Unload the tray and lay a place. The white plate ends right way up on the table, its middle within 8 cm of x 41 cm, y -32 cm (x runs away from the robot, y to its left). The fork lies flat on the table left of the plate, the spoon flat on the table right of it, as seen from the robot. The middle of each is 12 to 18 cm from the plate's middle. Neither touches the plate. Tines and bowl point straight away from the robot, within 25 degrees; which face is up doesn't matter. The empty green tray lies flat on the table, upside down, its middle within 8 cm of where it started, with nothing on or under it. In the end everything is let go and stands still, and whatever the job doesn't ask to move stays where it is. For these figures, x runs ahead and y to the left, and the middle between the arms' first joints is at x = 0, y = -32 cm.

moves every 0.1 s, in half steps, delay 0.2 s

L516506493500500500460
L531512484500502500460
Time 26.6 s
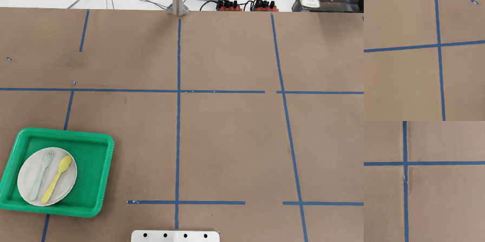C569 R711652321507600503600493501088 L287634330499600494599500488087

L568524468502504500460
L597536452502506500490
L633548436502508500463
L658558423502510500477
L673564416502512498489
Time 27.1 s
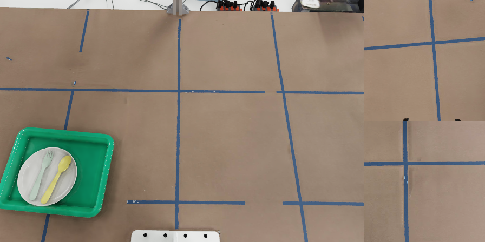C569 R711652321507600503600493501088 L294637327499600495599500487052

L683566409502512498489
L687568407502512498500
L689568405502512498500
L691568405504512500500
L691568405504512500500
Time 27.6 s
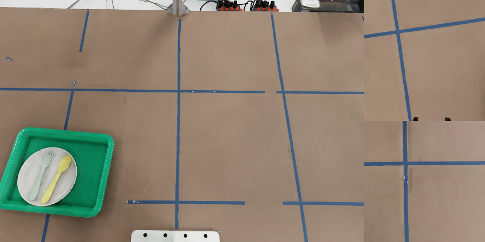C569 R711652321507600503600493501088 L319646314499600496598500481035

L693568405504512500500
L693568405504512498500
L693568405502512498500
L693568405502512498500
L693568405502512498500
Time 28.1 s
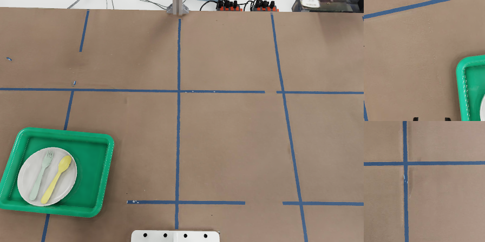C569 R711652321507600503600493501088 L348657301499600497597501475035

L693568405504510498500
L691568405504510498500
L693568405504510498500
L677562412504510498500
L662558421502510498500
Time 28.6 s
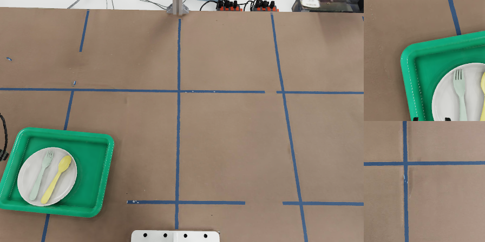C569 R711652321507600503600493501088 L373667288499600498595501470035

L629544437502508498500
L599534450502506498500
L564522468
L539512482
L522506491
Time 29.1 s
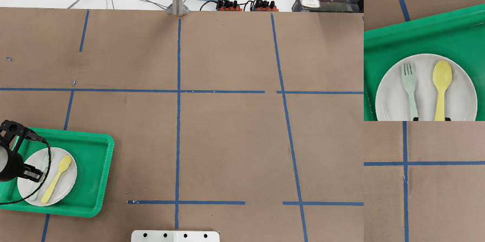C569 R711652321507600503600493501088 L398676276500600500594500465035

L512502495
L506500498
hold
hold
hold
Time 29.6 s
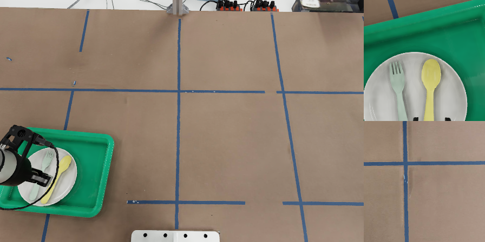C569 R711652321507600503600493501088 L402677274500600500594500465035

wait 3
L500518500
L498538500500502500500
L498566500500504500500
L496588500
L498590500
L498584500
L498570500
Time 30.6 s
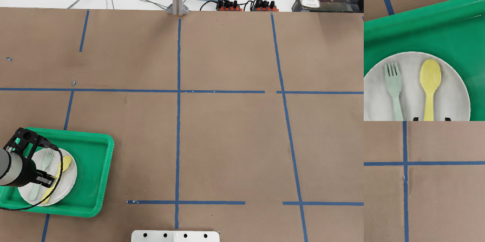C569 R711652321507600503600493501088 L402683274500600500593500463035

L498556500
L498542500
L498532500
L498522500
L498514500
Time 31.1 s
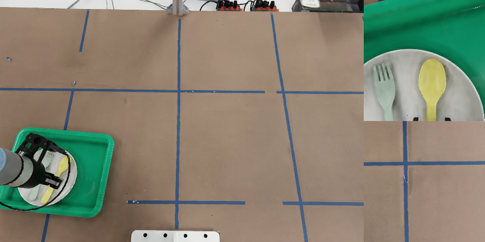C569 R711652321507600503600493501088 L402693274500600500593500463035

L498510500
L500506500
hold
hold
hold
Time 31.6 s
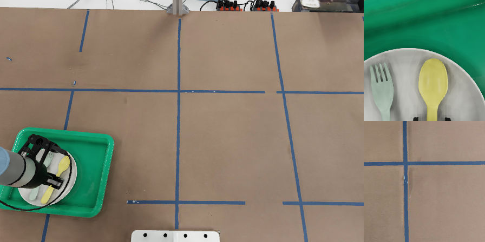C569 R711652321507600503600493501088 L402695274500600500593500463035

hold
hold
L500498500500502500464
L500498500500502500464
L500498500500502500464
hold
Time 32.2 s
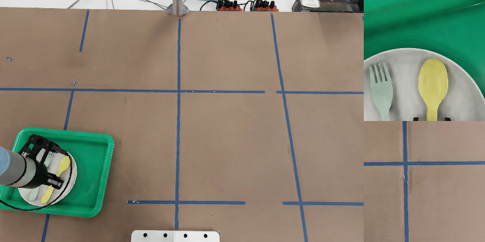C569 R711652321507600503600493501088 L402696274500600500593500463035

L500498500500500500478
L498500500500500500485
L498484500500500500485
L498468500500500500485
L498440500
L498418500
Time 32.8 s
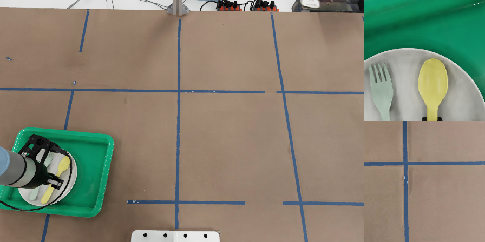C569 R711652321507600503600493501088 L402695274500600500593500462014

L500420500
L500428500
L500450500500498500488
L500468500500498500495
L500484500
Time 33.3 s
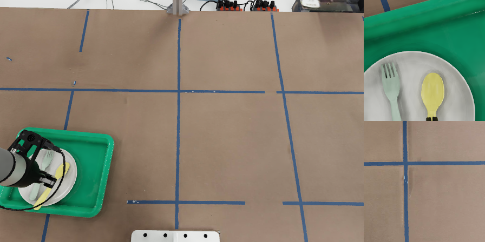C569 R711652321507600503600493501088 L402686274500600500592500462005

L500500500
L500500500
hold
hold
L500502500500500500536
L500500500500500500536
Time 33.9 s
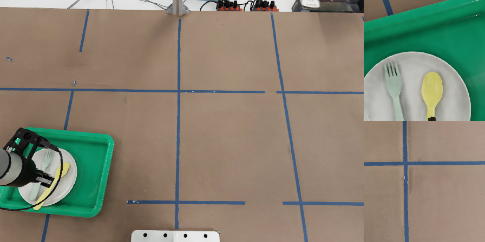C569 R711652321507600503600493501088 L402682274500600500593500462000

L500502500500500500536
L500502500500500500535
L495508486500504500522
L490516473500506500507
L488538467500508502500
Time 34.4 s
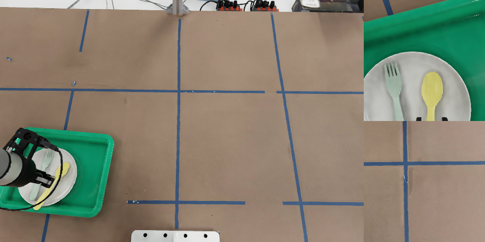C569 R711652321507600503600493501088 L402682274500600500593500463028

L486556465498508502500
L488564473
L491564482
L495556490
L500546494
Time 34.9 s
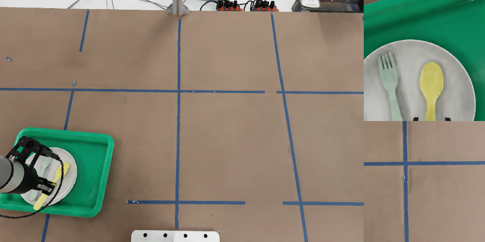C569 R711652321507600503600493501088 L400688270500600500591500459035

L500536498
L502528498
L502518500
L502510500
L502506500
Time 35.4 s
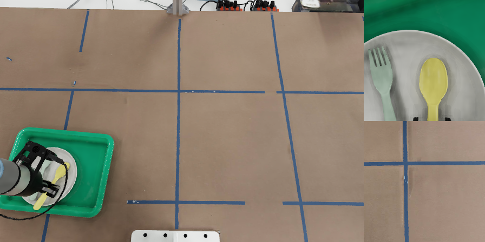C569 R711652321507600503600493501088 L400695269499600499591500459035

hold
hold
hold
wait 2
L500498500500500500464
L500498500500500500464
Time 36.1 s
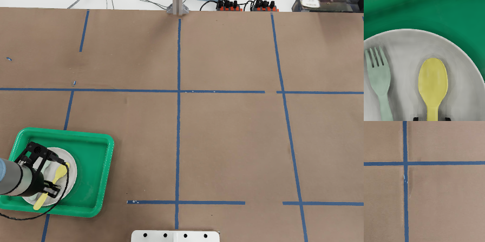C569 R711652321507600503600493501088 L400696269500600499591500459035

L500498500500500500464
hold
L500498500500500500478
L498498500500500500485
L498484500500500500485
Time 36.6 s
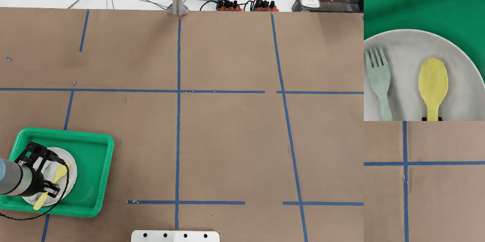C569 R711652321507600503600493501088 L400696269500600499591500459015

L498468500500500500485
L498442500
L498420500
L500420500
L500428500
L500448500
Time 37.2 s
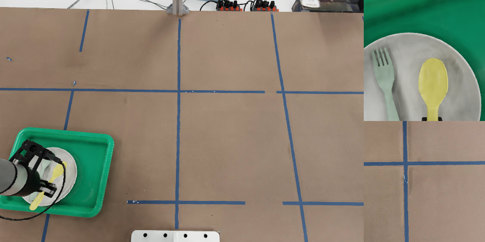C569 R711652321507600503600493501088 L400690269500600500591500459015

L500468500
L498482502
L498492502
hold
hold
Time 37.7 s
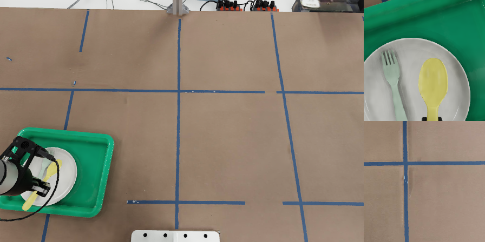C569 R711652321507600503600493501088 L400682269500600500591500459015

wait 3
L520502505500498500490
L539502510500496500490
L579500520500492500490
L616498529500490500490
L654498539500486500490
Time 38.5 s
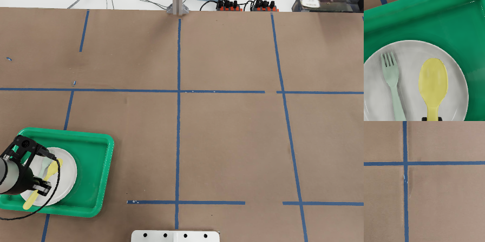C569 R711652321507600503600493501088 L401682269500600499591500459015

L683496548500484500490
L701494555500482500490
L712494556500482500490
L718492558500482500490
L720492558500482500490
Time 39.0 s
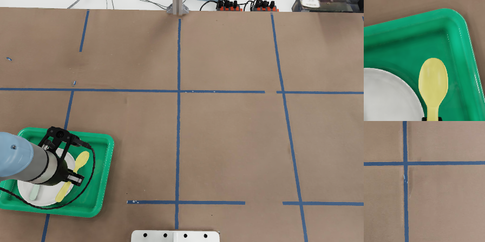C569 R711652321507600503600493501088 L421682274500600499594500465015

L722492559500482500490
L722492559500480500490
L722492559500480500490
L722490559500480500490
L724490559500480500490
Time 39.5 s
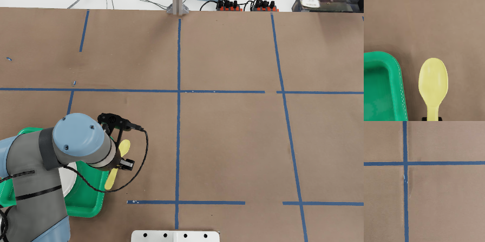C569 R711652321507600503600493501088 L457681284500600499597500475015

L724490559500482500490
L724490559500482500490
L724490559500482500490
L722492557500482500490
L722492557500480500490
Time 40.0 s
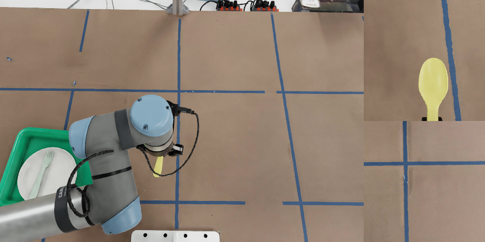C569 R711652321507600503600493501088 L490680293500600499599500484015

L716508556502482500490
L707524554502482500490
L669550544502486500490
L632572533500490500490
L587578519500492500490
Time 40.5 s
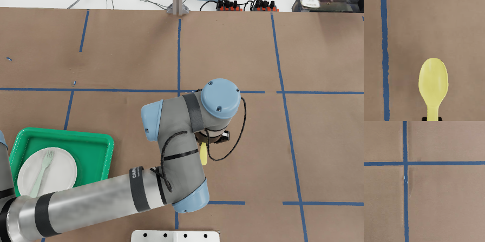C569 R711652321507600503600493501088 L522681302500600500600500494015

L555576511
L532564504
L518552501
L512538497
L508528498
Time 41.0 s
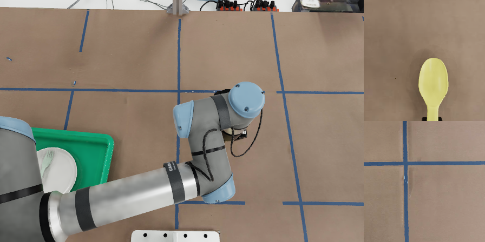C569 R711652321507600503600493501088 L535692306500600500600500498015

L506518496500500500521
L504510496500500500521
L504506496500500500521
L504502498500500500521
L504500498500500500513
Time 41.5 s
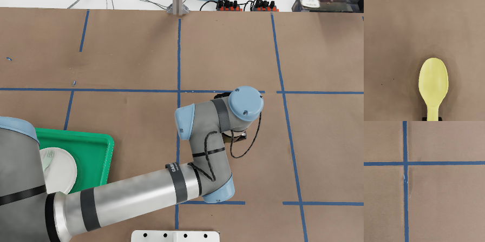C569 R711652321507600503600493501088 L536696306499600500600501499018

L504500498
L504500498
L504500498
hold
hold
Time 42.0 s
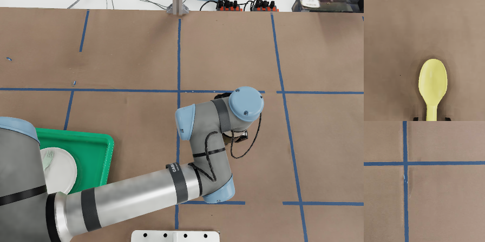C569 R711652321507600503600493501088 L536696305499600500600501499035

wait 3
L498482500
L498464500
L498422500500502500500
L492388500
L444388493500506500500
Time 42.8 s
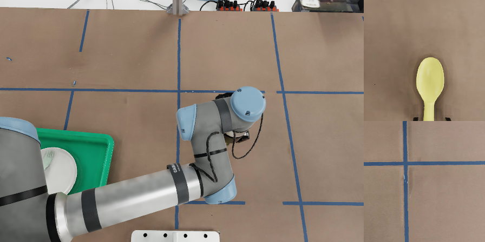C569 R711652321507600503600493501088 L537694305500600500600500498035

L395398484500506500500
L344428475500508500500
L308456467500508500500
L287476462500508500500
L277488459500508500500
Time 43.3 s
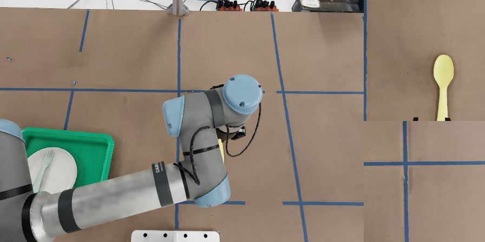C569 R711652321507600503600493501088 L527680303500600500600500496035

L271494459500506500500
L269496457500506500500
L269496457500506500500
L269496457500508500500
L269496457500508500500
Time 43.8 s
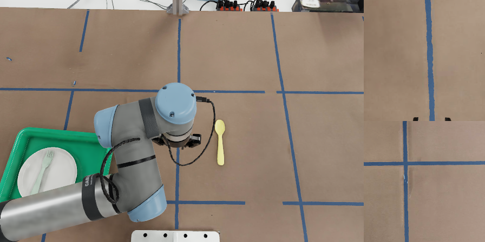C569 R711652321507600503600493501088 L495678297500600500600500492035

L271496457500508500500
L271496457500508500500
L271496457500508500500
L271496457500506500500
L271496457500506500500
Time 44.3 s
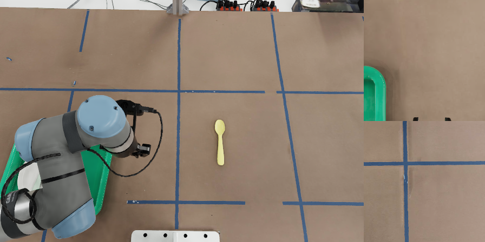C569 R711652321507600503600493501088 L461679291500600500599500488035

L271496457500506500500
L273496457500508500500
L273496457500508500500
L273496457500508500500
L291496460500506500500
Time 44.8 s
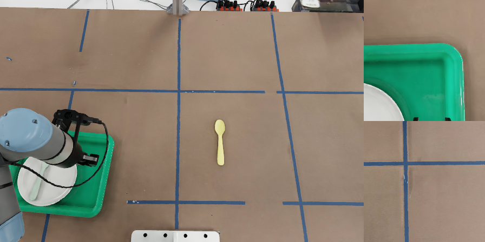C569 R711652321507600503600493501088 L426679284500600500599500484035

L308496463500506500500
L348496469
L382496477
L423496484
L453496491
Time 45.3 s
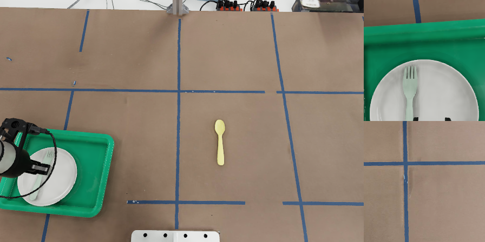C569 R711652321507600503600493501088 L397679279500600500598500481035

L476498495
L488498497
L494498498
hold
hold
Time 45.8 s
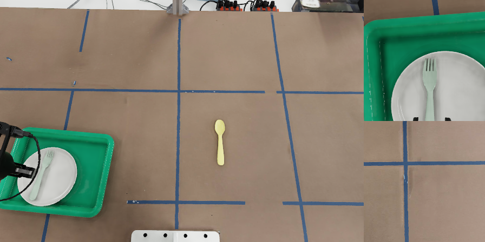C569 R711652321507600503600493501088 L389679277500600500598500480035

L504500502
L504500502
L504500502
L504500502
hold
hold
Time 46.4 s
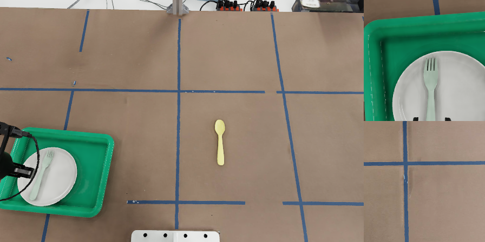C569 R711652321507600503600493501088 L389678277500600500598500480035

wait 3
L498518500
L498536500500498500500
L500562500
L500584500500494500500
L500586498
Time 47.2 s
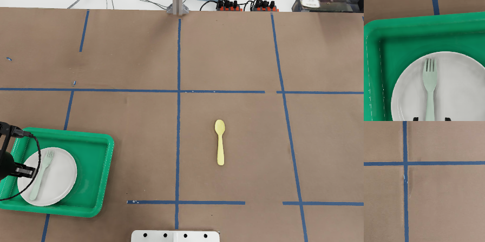C569 R711652321507600503600493501088 L389680277500600500598500481035

L500580498
L500566498
L500552498
L500540500
L500532500
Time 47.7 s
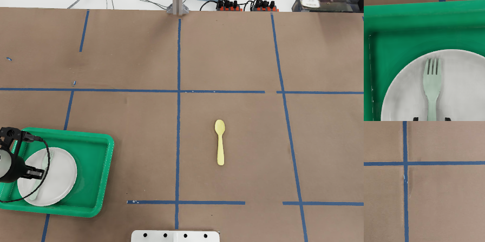C569 R711652321507600503600493501088 L389691277500600500598500483035

L500522500
L500514500
L500508498
L500504498
hold
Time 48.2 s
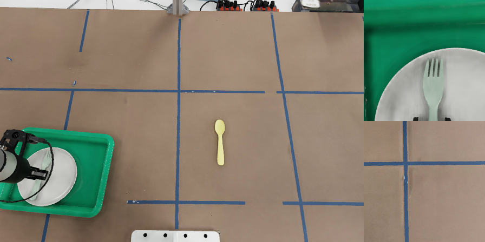C569 R711652321507600503600493501088 L389695277500600500599500483035

hold
hold
hold
L500498500500500500464
L500498500500500500464
L500498500500500500464
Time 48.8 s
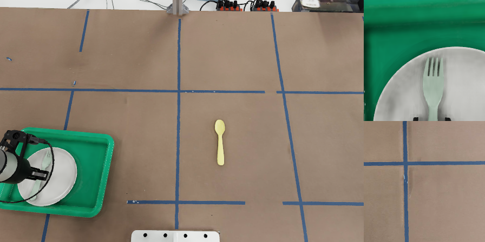C569 R711652321507600503600493501088 L389696277500600500599500483035

L500500500
L500500500500500500478
L498500500500500500486
L498484500500500500486
L500468500500500500486
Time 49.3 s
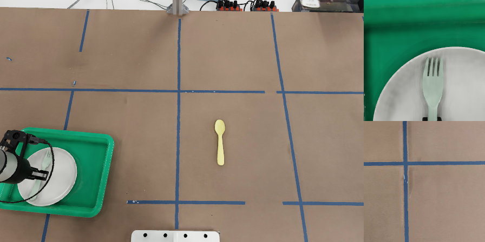C569 R711652321507600503600493501088 L389696277500600500599500483013

L500440502
L500418502
L500420502
L500426500
L500448500
L500468500
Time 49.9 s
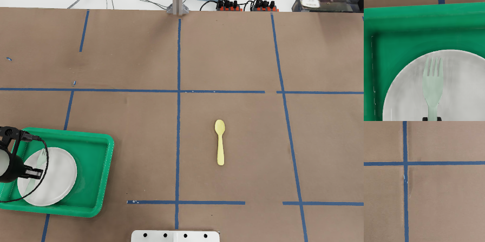C569 R711652321507600503600493501088 L389687277500600500599500483013

L500482500
L500492500
hold
hold
hold
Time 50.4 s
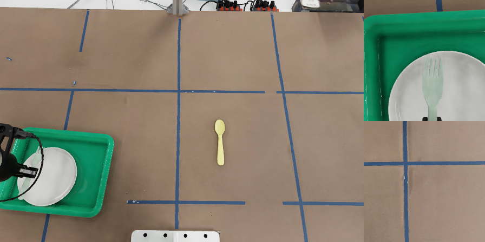C569 R711652321507600503600493501088 L389682277500600500599500483013

hold
L519500509
L537498516
L582496533500496500490
L619496549500492500490
L656494565500490500490
L683492576500488500490
L701490583500488500490
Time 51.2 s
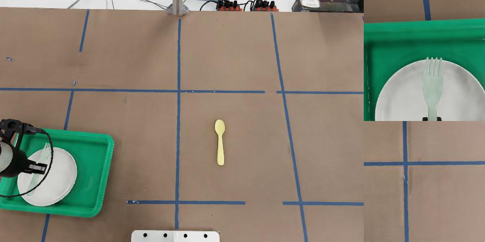C569 R711652321507600503600493501088 L397682280500600500599500484013

L711488586500486500490
L717488588500486500490
L719488590500486500490
L717500588500486500490
L715512588500486500490
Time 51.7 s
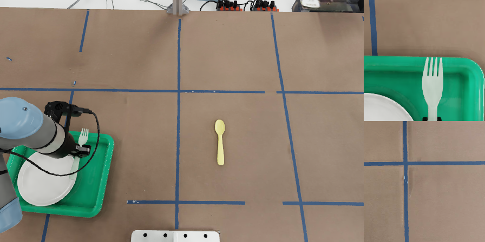C569 R711652321507600503600493501088 L427681292500600500600500491013

L681540574500490500490
L646566560500492500490
L598576540
L565582522
L539570512
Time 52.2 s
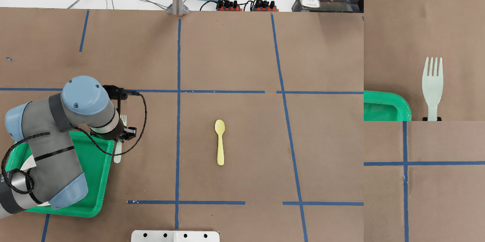C569 R711652321507600503600493501088 L455684305500600500600500497013

L520558505
L512544501
L506534500
L504524500500500500522
L504514498500500500522
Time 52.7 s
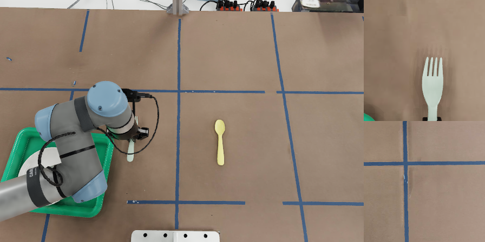C569 R711652321507600503600493501088 L461694307500600500600500498013

L504508498500500500522
L504504498500500500522
L504504498500500500514
L504502498
L502502500
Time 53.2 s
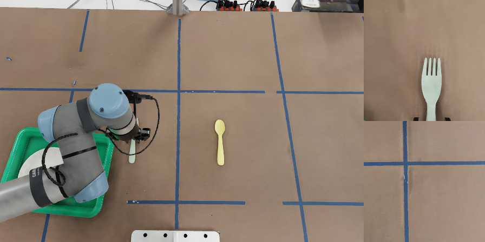C569 R711652321507600503600493501088 L461696307500600500600500498035

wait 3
L500482500
L500464500
L498424500498512496500
L496386500496524492500
L448386499491544484490
L400394496489558481490
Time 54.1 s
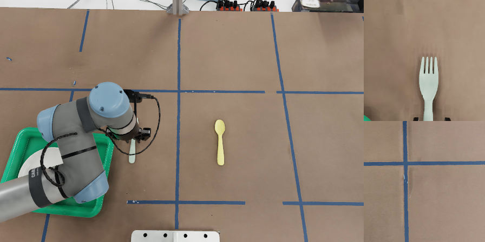C569 R711652321507600503600493501088 L462692307500600499600500496035

L349426491487568477490
L313452489485572475490
L293474486485574475500
L281486486485574475500
L275492485487572475500
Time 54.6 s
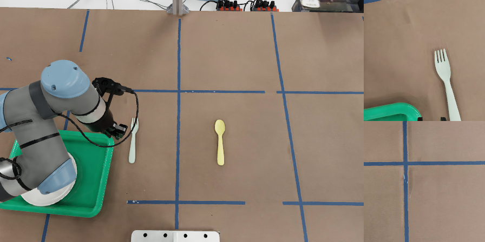C569 R711652321507600503600493501088 L449680306508599493595491472025

L273494485487572475500
L273496485487572475500
L271498485487572475500
L289498486487566477500
L305498487487560479500
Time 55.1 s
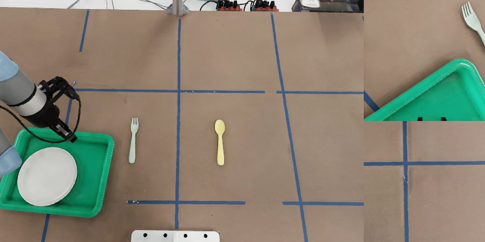C569 R711652321507600503600493501088 L413678304516597479573475437025

L347498489489548483500
L381498491491536486500
L421498492495524490500
L452498497498514494500
L474498497500506496500
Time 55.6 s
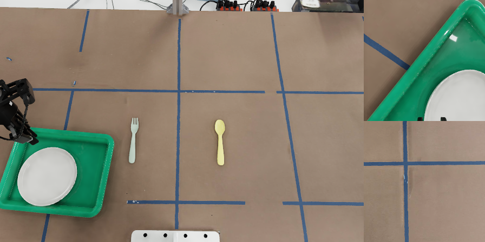C569 R711652321507600503600493501088 L387679302517593469549464421025

L486498499
L492498500
L496498500
hold
hold
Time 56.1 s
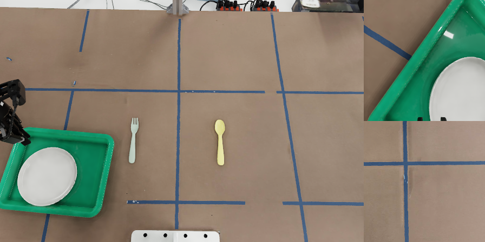C569 R711652321507600503600493501088 L382678302518593467545463419025

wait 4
L506518494
L507534490
L513558481
L517578475
L516578473
L517574475
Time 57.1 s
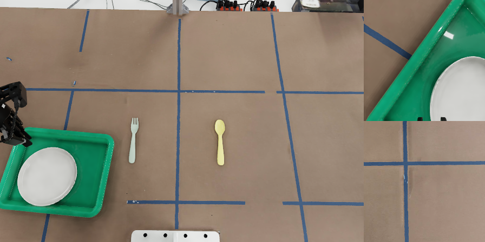C569 R711652321507600503600493501088 L383682301518593468545463419025

L513560479
L511550483
L509538485
L507530490
L506520492
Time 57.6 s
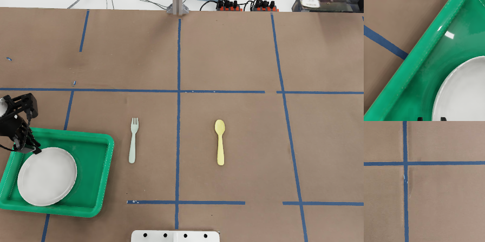C569 R711652321507600503600493501088 L385692298518593468545463419025

L504512496
L502508498
L502504498
hold
hold
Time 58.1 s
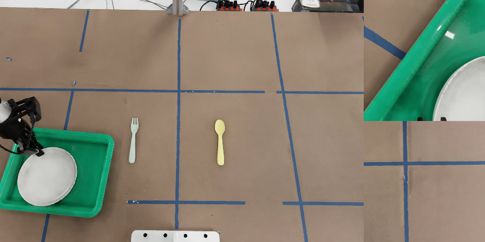C569 R711652321507600503600493501088 L385694297518593468545463419025

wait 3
L498500500500500500474
L498498500500500500474
L498500500500500500474
hold
L498500500500500500488
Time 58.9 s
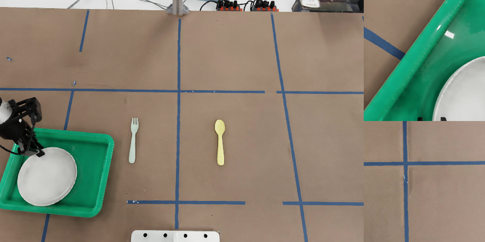C569 R711652321507600503600493501088 L386695296518593468545463419018

L498498500
L500482500
L500464500
L502434500
L502410500
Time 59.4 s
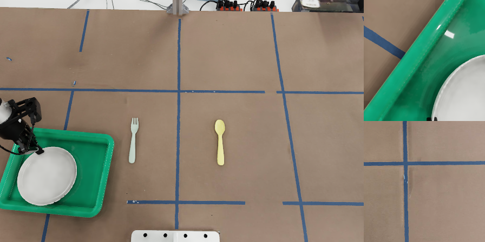C569 R711652321507600503600493501088 L385694296518593467545463419003

L502410500
L502420500
L502442500
L502464500
L502480500
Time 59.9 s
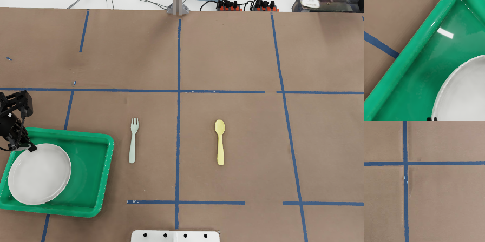C569 R711652321507600503600493501088 L385684296518593468545463419003

L502490500
L502494500
hold
hold
hold
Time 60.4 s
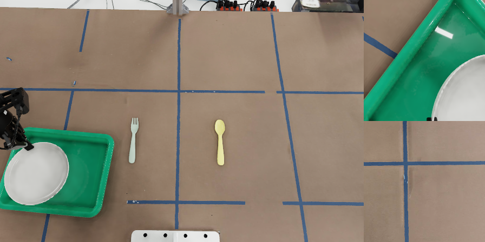C569 R711652321507600503600493501088 L385680296518593468545463419003

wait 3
L520500507
L539500512
L584498525
L622498535
L661498547500500502497
L691496553
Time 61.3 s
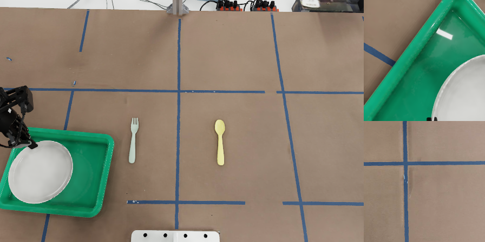C569 R711652321507600503600493501088 L390679298519593468545463419003

L710494558502500504497
L722494561
L726494563
L730494563
L730492563502500502497
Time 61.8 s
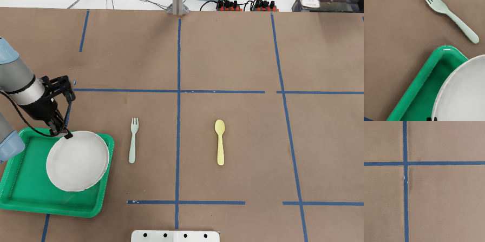C569 R711652321507600503600493501088 L418678306518593468545464419003

L732492563
L732492563
L732492563502500502497
L730500561
L726510561504500502497
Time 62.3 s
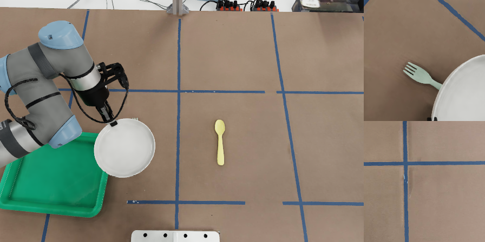C569 R711652321507600503600493501088 L452677316517594469546465418003

L689540549
L654568539
L604580526
L565584514
L536574506
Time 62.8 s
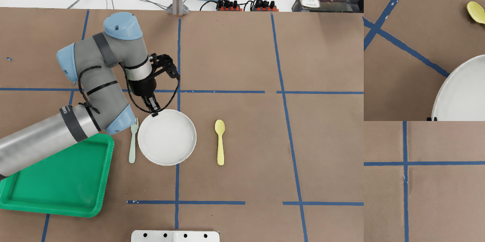C569 R711652321507600503600493501088 L482681325516594471546466418003

L518562501
L510548499
L506536498
L504524498500500500523
L504516498500500500523
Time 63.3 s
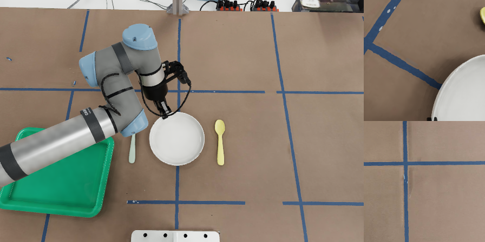C569 R711652321507600503600493501088 L488690326516594471546467418003

L502508498500500500523
L502506498500502500523
L502504498500502500511
L502502498
hold
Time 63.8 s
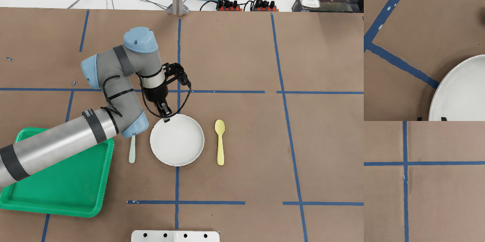C569 R711652321507600503600493501088 L488693326516594471546467418026

hold
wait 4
L496484506
L495468510
L489426513500506500500
L483392517500514500500
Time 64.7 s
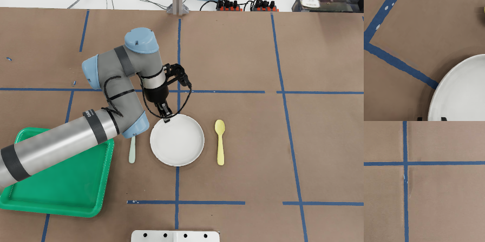C569 R711652321507600503600493501088 L489693326516594471545467417026

L430396508500524500511
L382412497502534500512
L335440487502538500511
L302462479502540500511
L286478474502542500500
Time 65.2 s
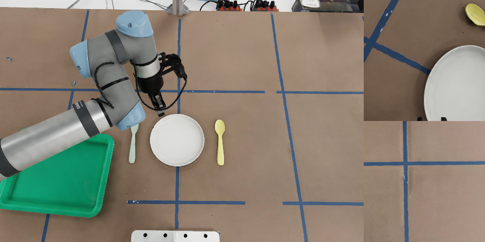C569 R711652321507600503600493501088 L482681327513594470538467413031

L276486473502542500500
L272490471502542500500
L270492471502542500500
L270492471502542500500
L272492471502542500500
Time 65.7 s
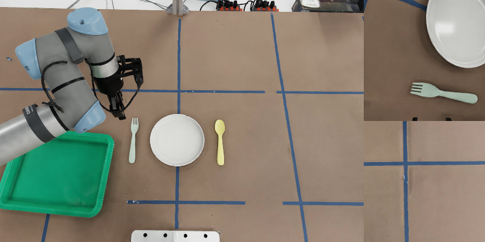C569 R711652321507600503600493501088 L451677323506595468518468407037

L290494474502540500500
L308494477502536500500
L347494483502528500500
L381496487502522502500
L423496492500514502500
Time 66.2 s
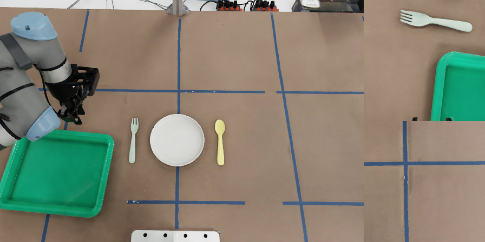C569 R711652321507600503600493501088 L419677319500595469498469405037

L454496495500508500500
L474498497
L486498499
L492498500
L496498502
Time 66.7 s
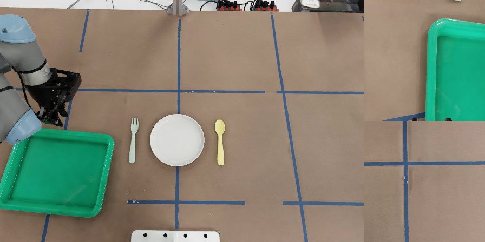C569 R711652321507600503600493501088 L407677318497595469491469405037

hold
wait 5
L500518494
L499538488
L497566478
L496592468
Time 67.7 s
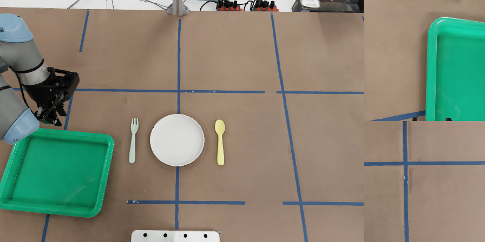C569 R711652321507600503600493501088 L407677318497595469491469405037

L496594468
L496590468
L497574474
L497560478
L497546484
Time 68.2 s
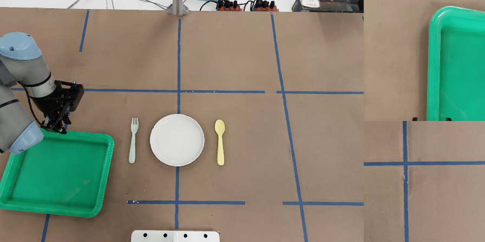C569 R711652321507600503600493501088 L406688314497595469491469405037

L497534488
L497524490
L498516494
L498510494
L498506496
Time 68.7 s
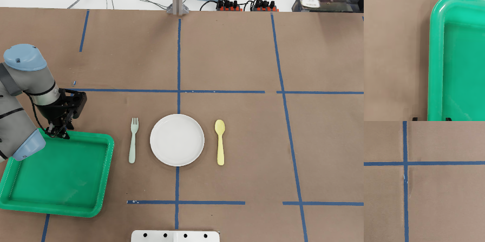C569 R711652321507600503600493501088 L406694312497595469491469405037

L500504496
L500504498
hold
hold
hold
hold
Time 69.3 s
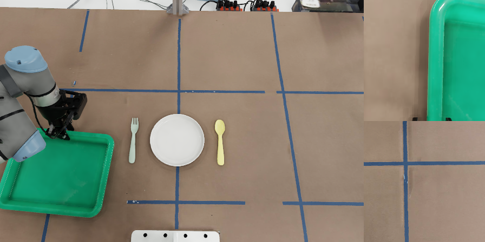C569 R711652321507600503600493501088 L406695312497595469491469405037

hold
hold
L500498500500500500462
L500498500500500500462
L500498500500500500462
hold
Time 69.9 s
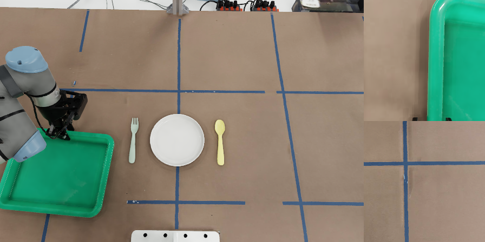C569 R711652321507600503600493501088 L406695312497595469491469405037

L500498500500500500476
L500498500500500500479
L498488500500500500479
L498476500500500500479
L498456500
L498442502
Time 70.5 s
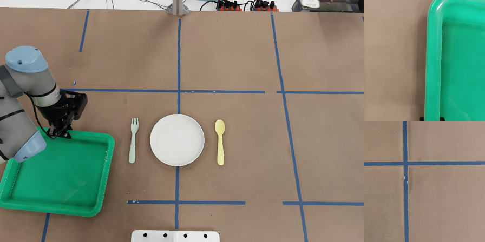C569 R711652321507600503600493501088 L406695312497595469491469406021

L500442502
L500448500
L500464500
L498476500
L498488500
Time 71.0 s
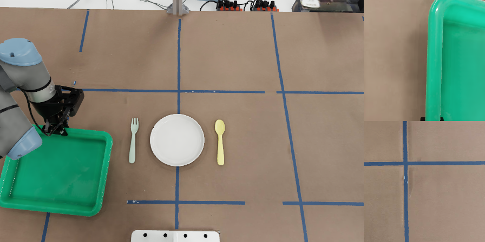C569 R711652321507600503600493501088 L406688312497595469490469405019

L498494500
hold
hold
hold
hold
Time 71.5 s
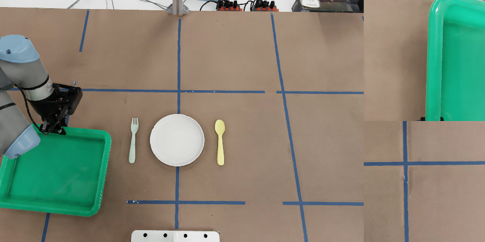C569 R711652321507600503600493501088 L406685312497595469491469405018

L500486500508500500490
L500472502514502499490
L502440502532506496490
L504412500546510495490
L508382494564520490490
L509358487575528488490
L513350481583540481490
L517346475585548477490
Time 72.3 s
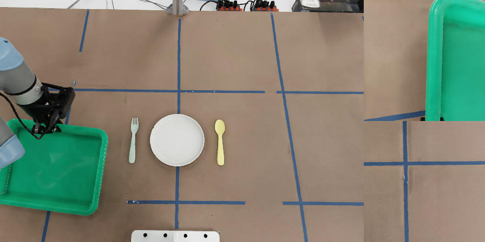C569 R711652321507600503600493501088 L406678312498598482487482402018

L522352469582554471490
L524358465578558469490
L526370460572558466490
L526382458566558464490
L526396456560556463490
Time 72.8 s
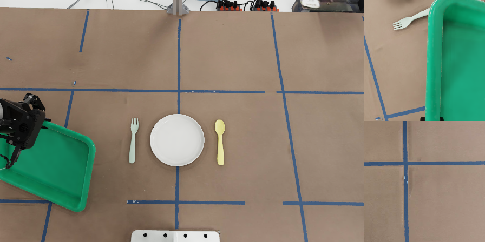C569 R711652321507600503600493501088 L408655308512595527463530412018

L524408457556554463490
L523420455552552461490
L521428455548552459490
L519440453544550457490
L519448453541548454490
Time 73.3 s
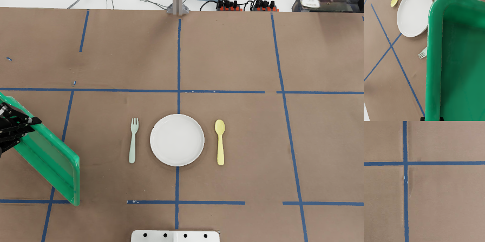C569 R711652321507600503600493501088 L412640302540578547450562440018

L517462451541546452490
L517472451539544448490
L515490453539542444490
L515502455537538442490
L514516461535532440490
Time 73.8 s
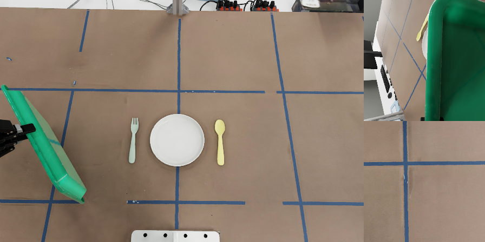C569 R711652321507600503600493501088 L415633295569554548456584468018

L510526465533526440490
L507526474527518448490
L505526482521512455490
L503520488516508467490
L502516494511504475490
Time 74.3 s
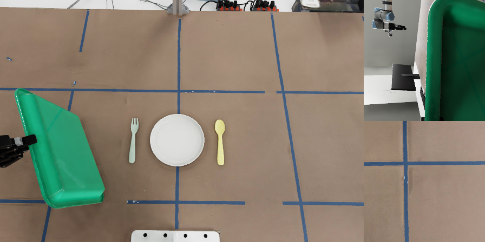C569 R711652321507600503600493501088 L417635290588523542480597490018

L502510496507502484514
L500506498503500490509
L483508491502500496514
L467510484500500500514
L438526471496500508518
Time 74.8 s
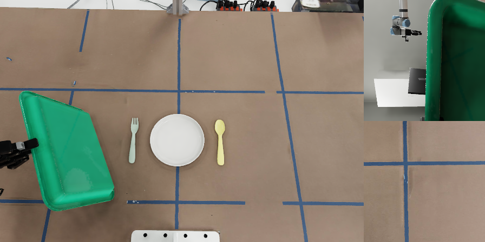C569 R711652321507600503600493501088 L417637289591509541492600496021

L412542459493500514513
L397564454489500525519
L389580450484500533519
L393598452482500541519
L397614454479500547518
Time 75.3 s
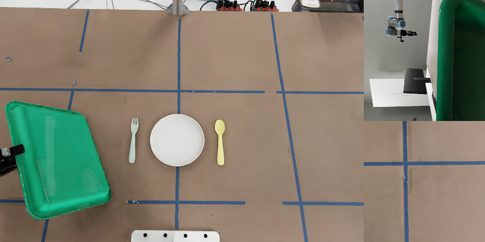C569 R711652321507600503600493501088 L408641284590514541487599494041

L410628459479500547519
L420638463479500547517
L432644468480500541517
L440650471482500537516
L449648477488500527508
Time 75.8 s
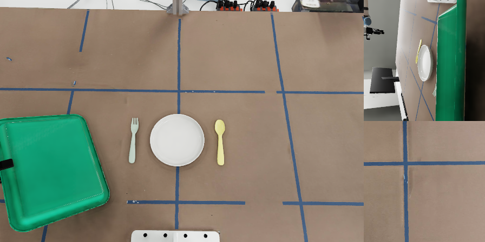C569 R711652321507600503600493501088 L394658278584538538465592484063

L457644478491500519507
L469620484495500512500
L477596489496500506500
L485572491
L492556494
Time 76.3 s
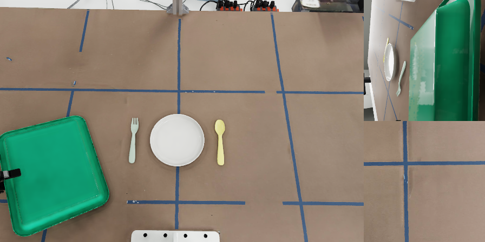C569 R711652321507600503600493501088 L386679275578552535453585479076

L496538496
L498524498
L500514498
L500508498
L502504498
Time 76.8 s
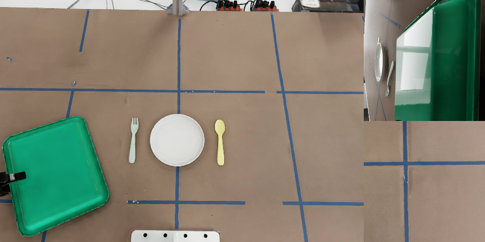C569 R711652321507600503600493501088 L385687274577553535452585478076

hold
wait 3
L486498495
L471498490
L457498482
L445498477
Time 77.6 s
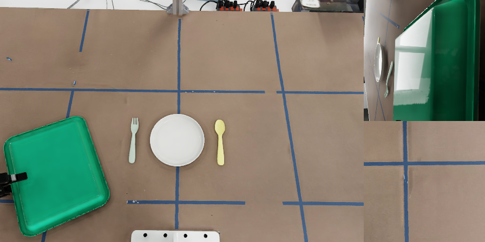C569 R711652321507600503600493501088 L385688274577553535452585478076

L438496473500500502511
L436494474500500502511
L434466472498500508511
L434440474495500512511
L434408472491500519500
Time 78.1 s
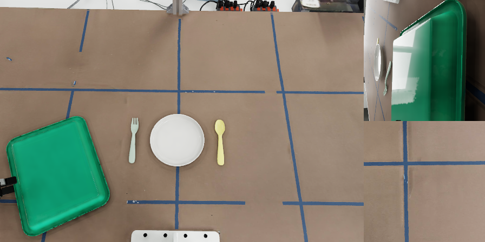C569 R711652321507600503600493501088 L377687270577553535452585478081

L436384474489500523500
L447392477489500523500
L457406480491500519500
L471436488495500514500
L482460493496500508500
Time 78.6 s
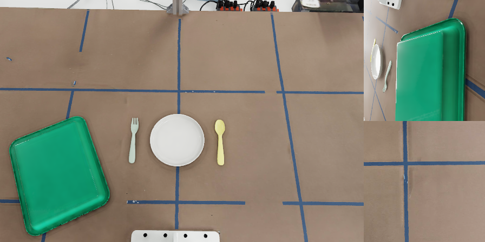C569 R711652321507600503600493501088 L368674266572561532445579475087

L488480497
L492490498
L494496498
L496498500
hold
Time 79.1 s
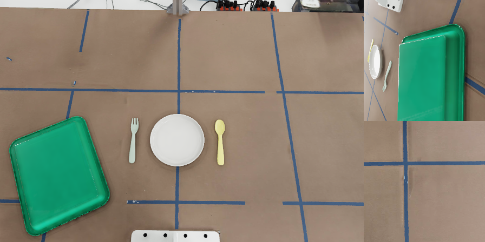C569 R711652321507600503600493501088 L366668265570565531441576473087

hold
hold
hold
hold
hold
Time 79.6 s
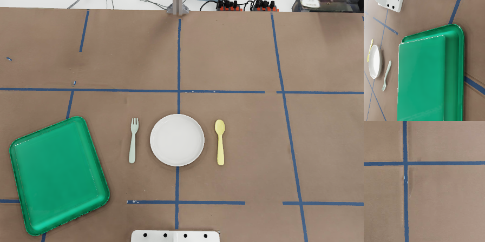C569 R711652321507600503600493501088 L365668265569565531441576473087

hold
hold
hold
hold
hold
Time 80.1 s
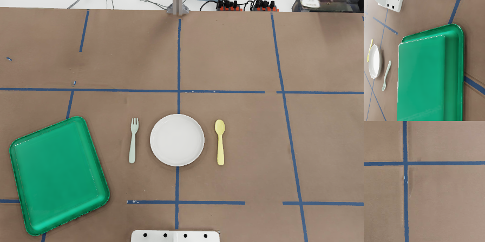C569 R711652321507600503600493501088 L365668265569565531441576473087

hold
hold
hold
hold
hold
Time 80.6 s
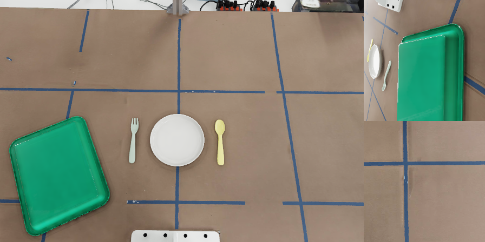C569 R711652321507600503600493501088 L365668265569565531441576473087

done
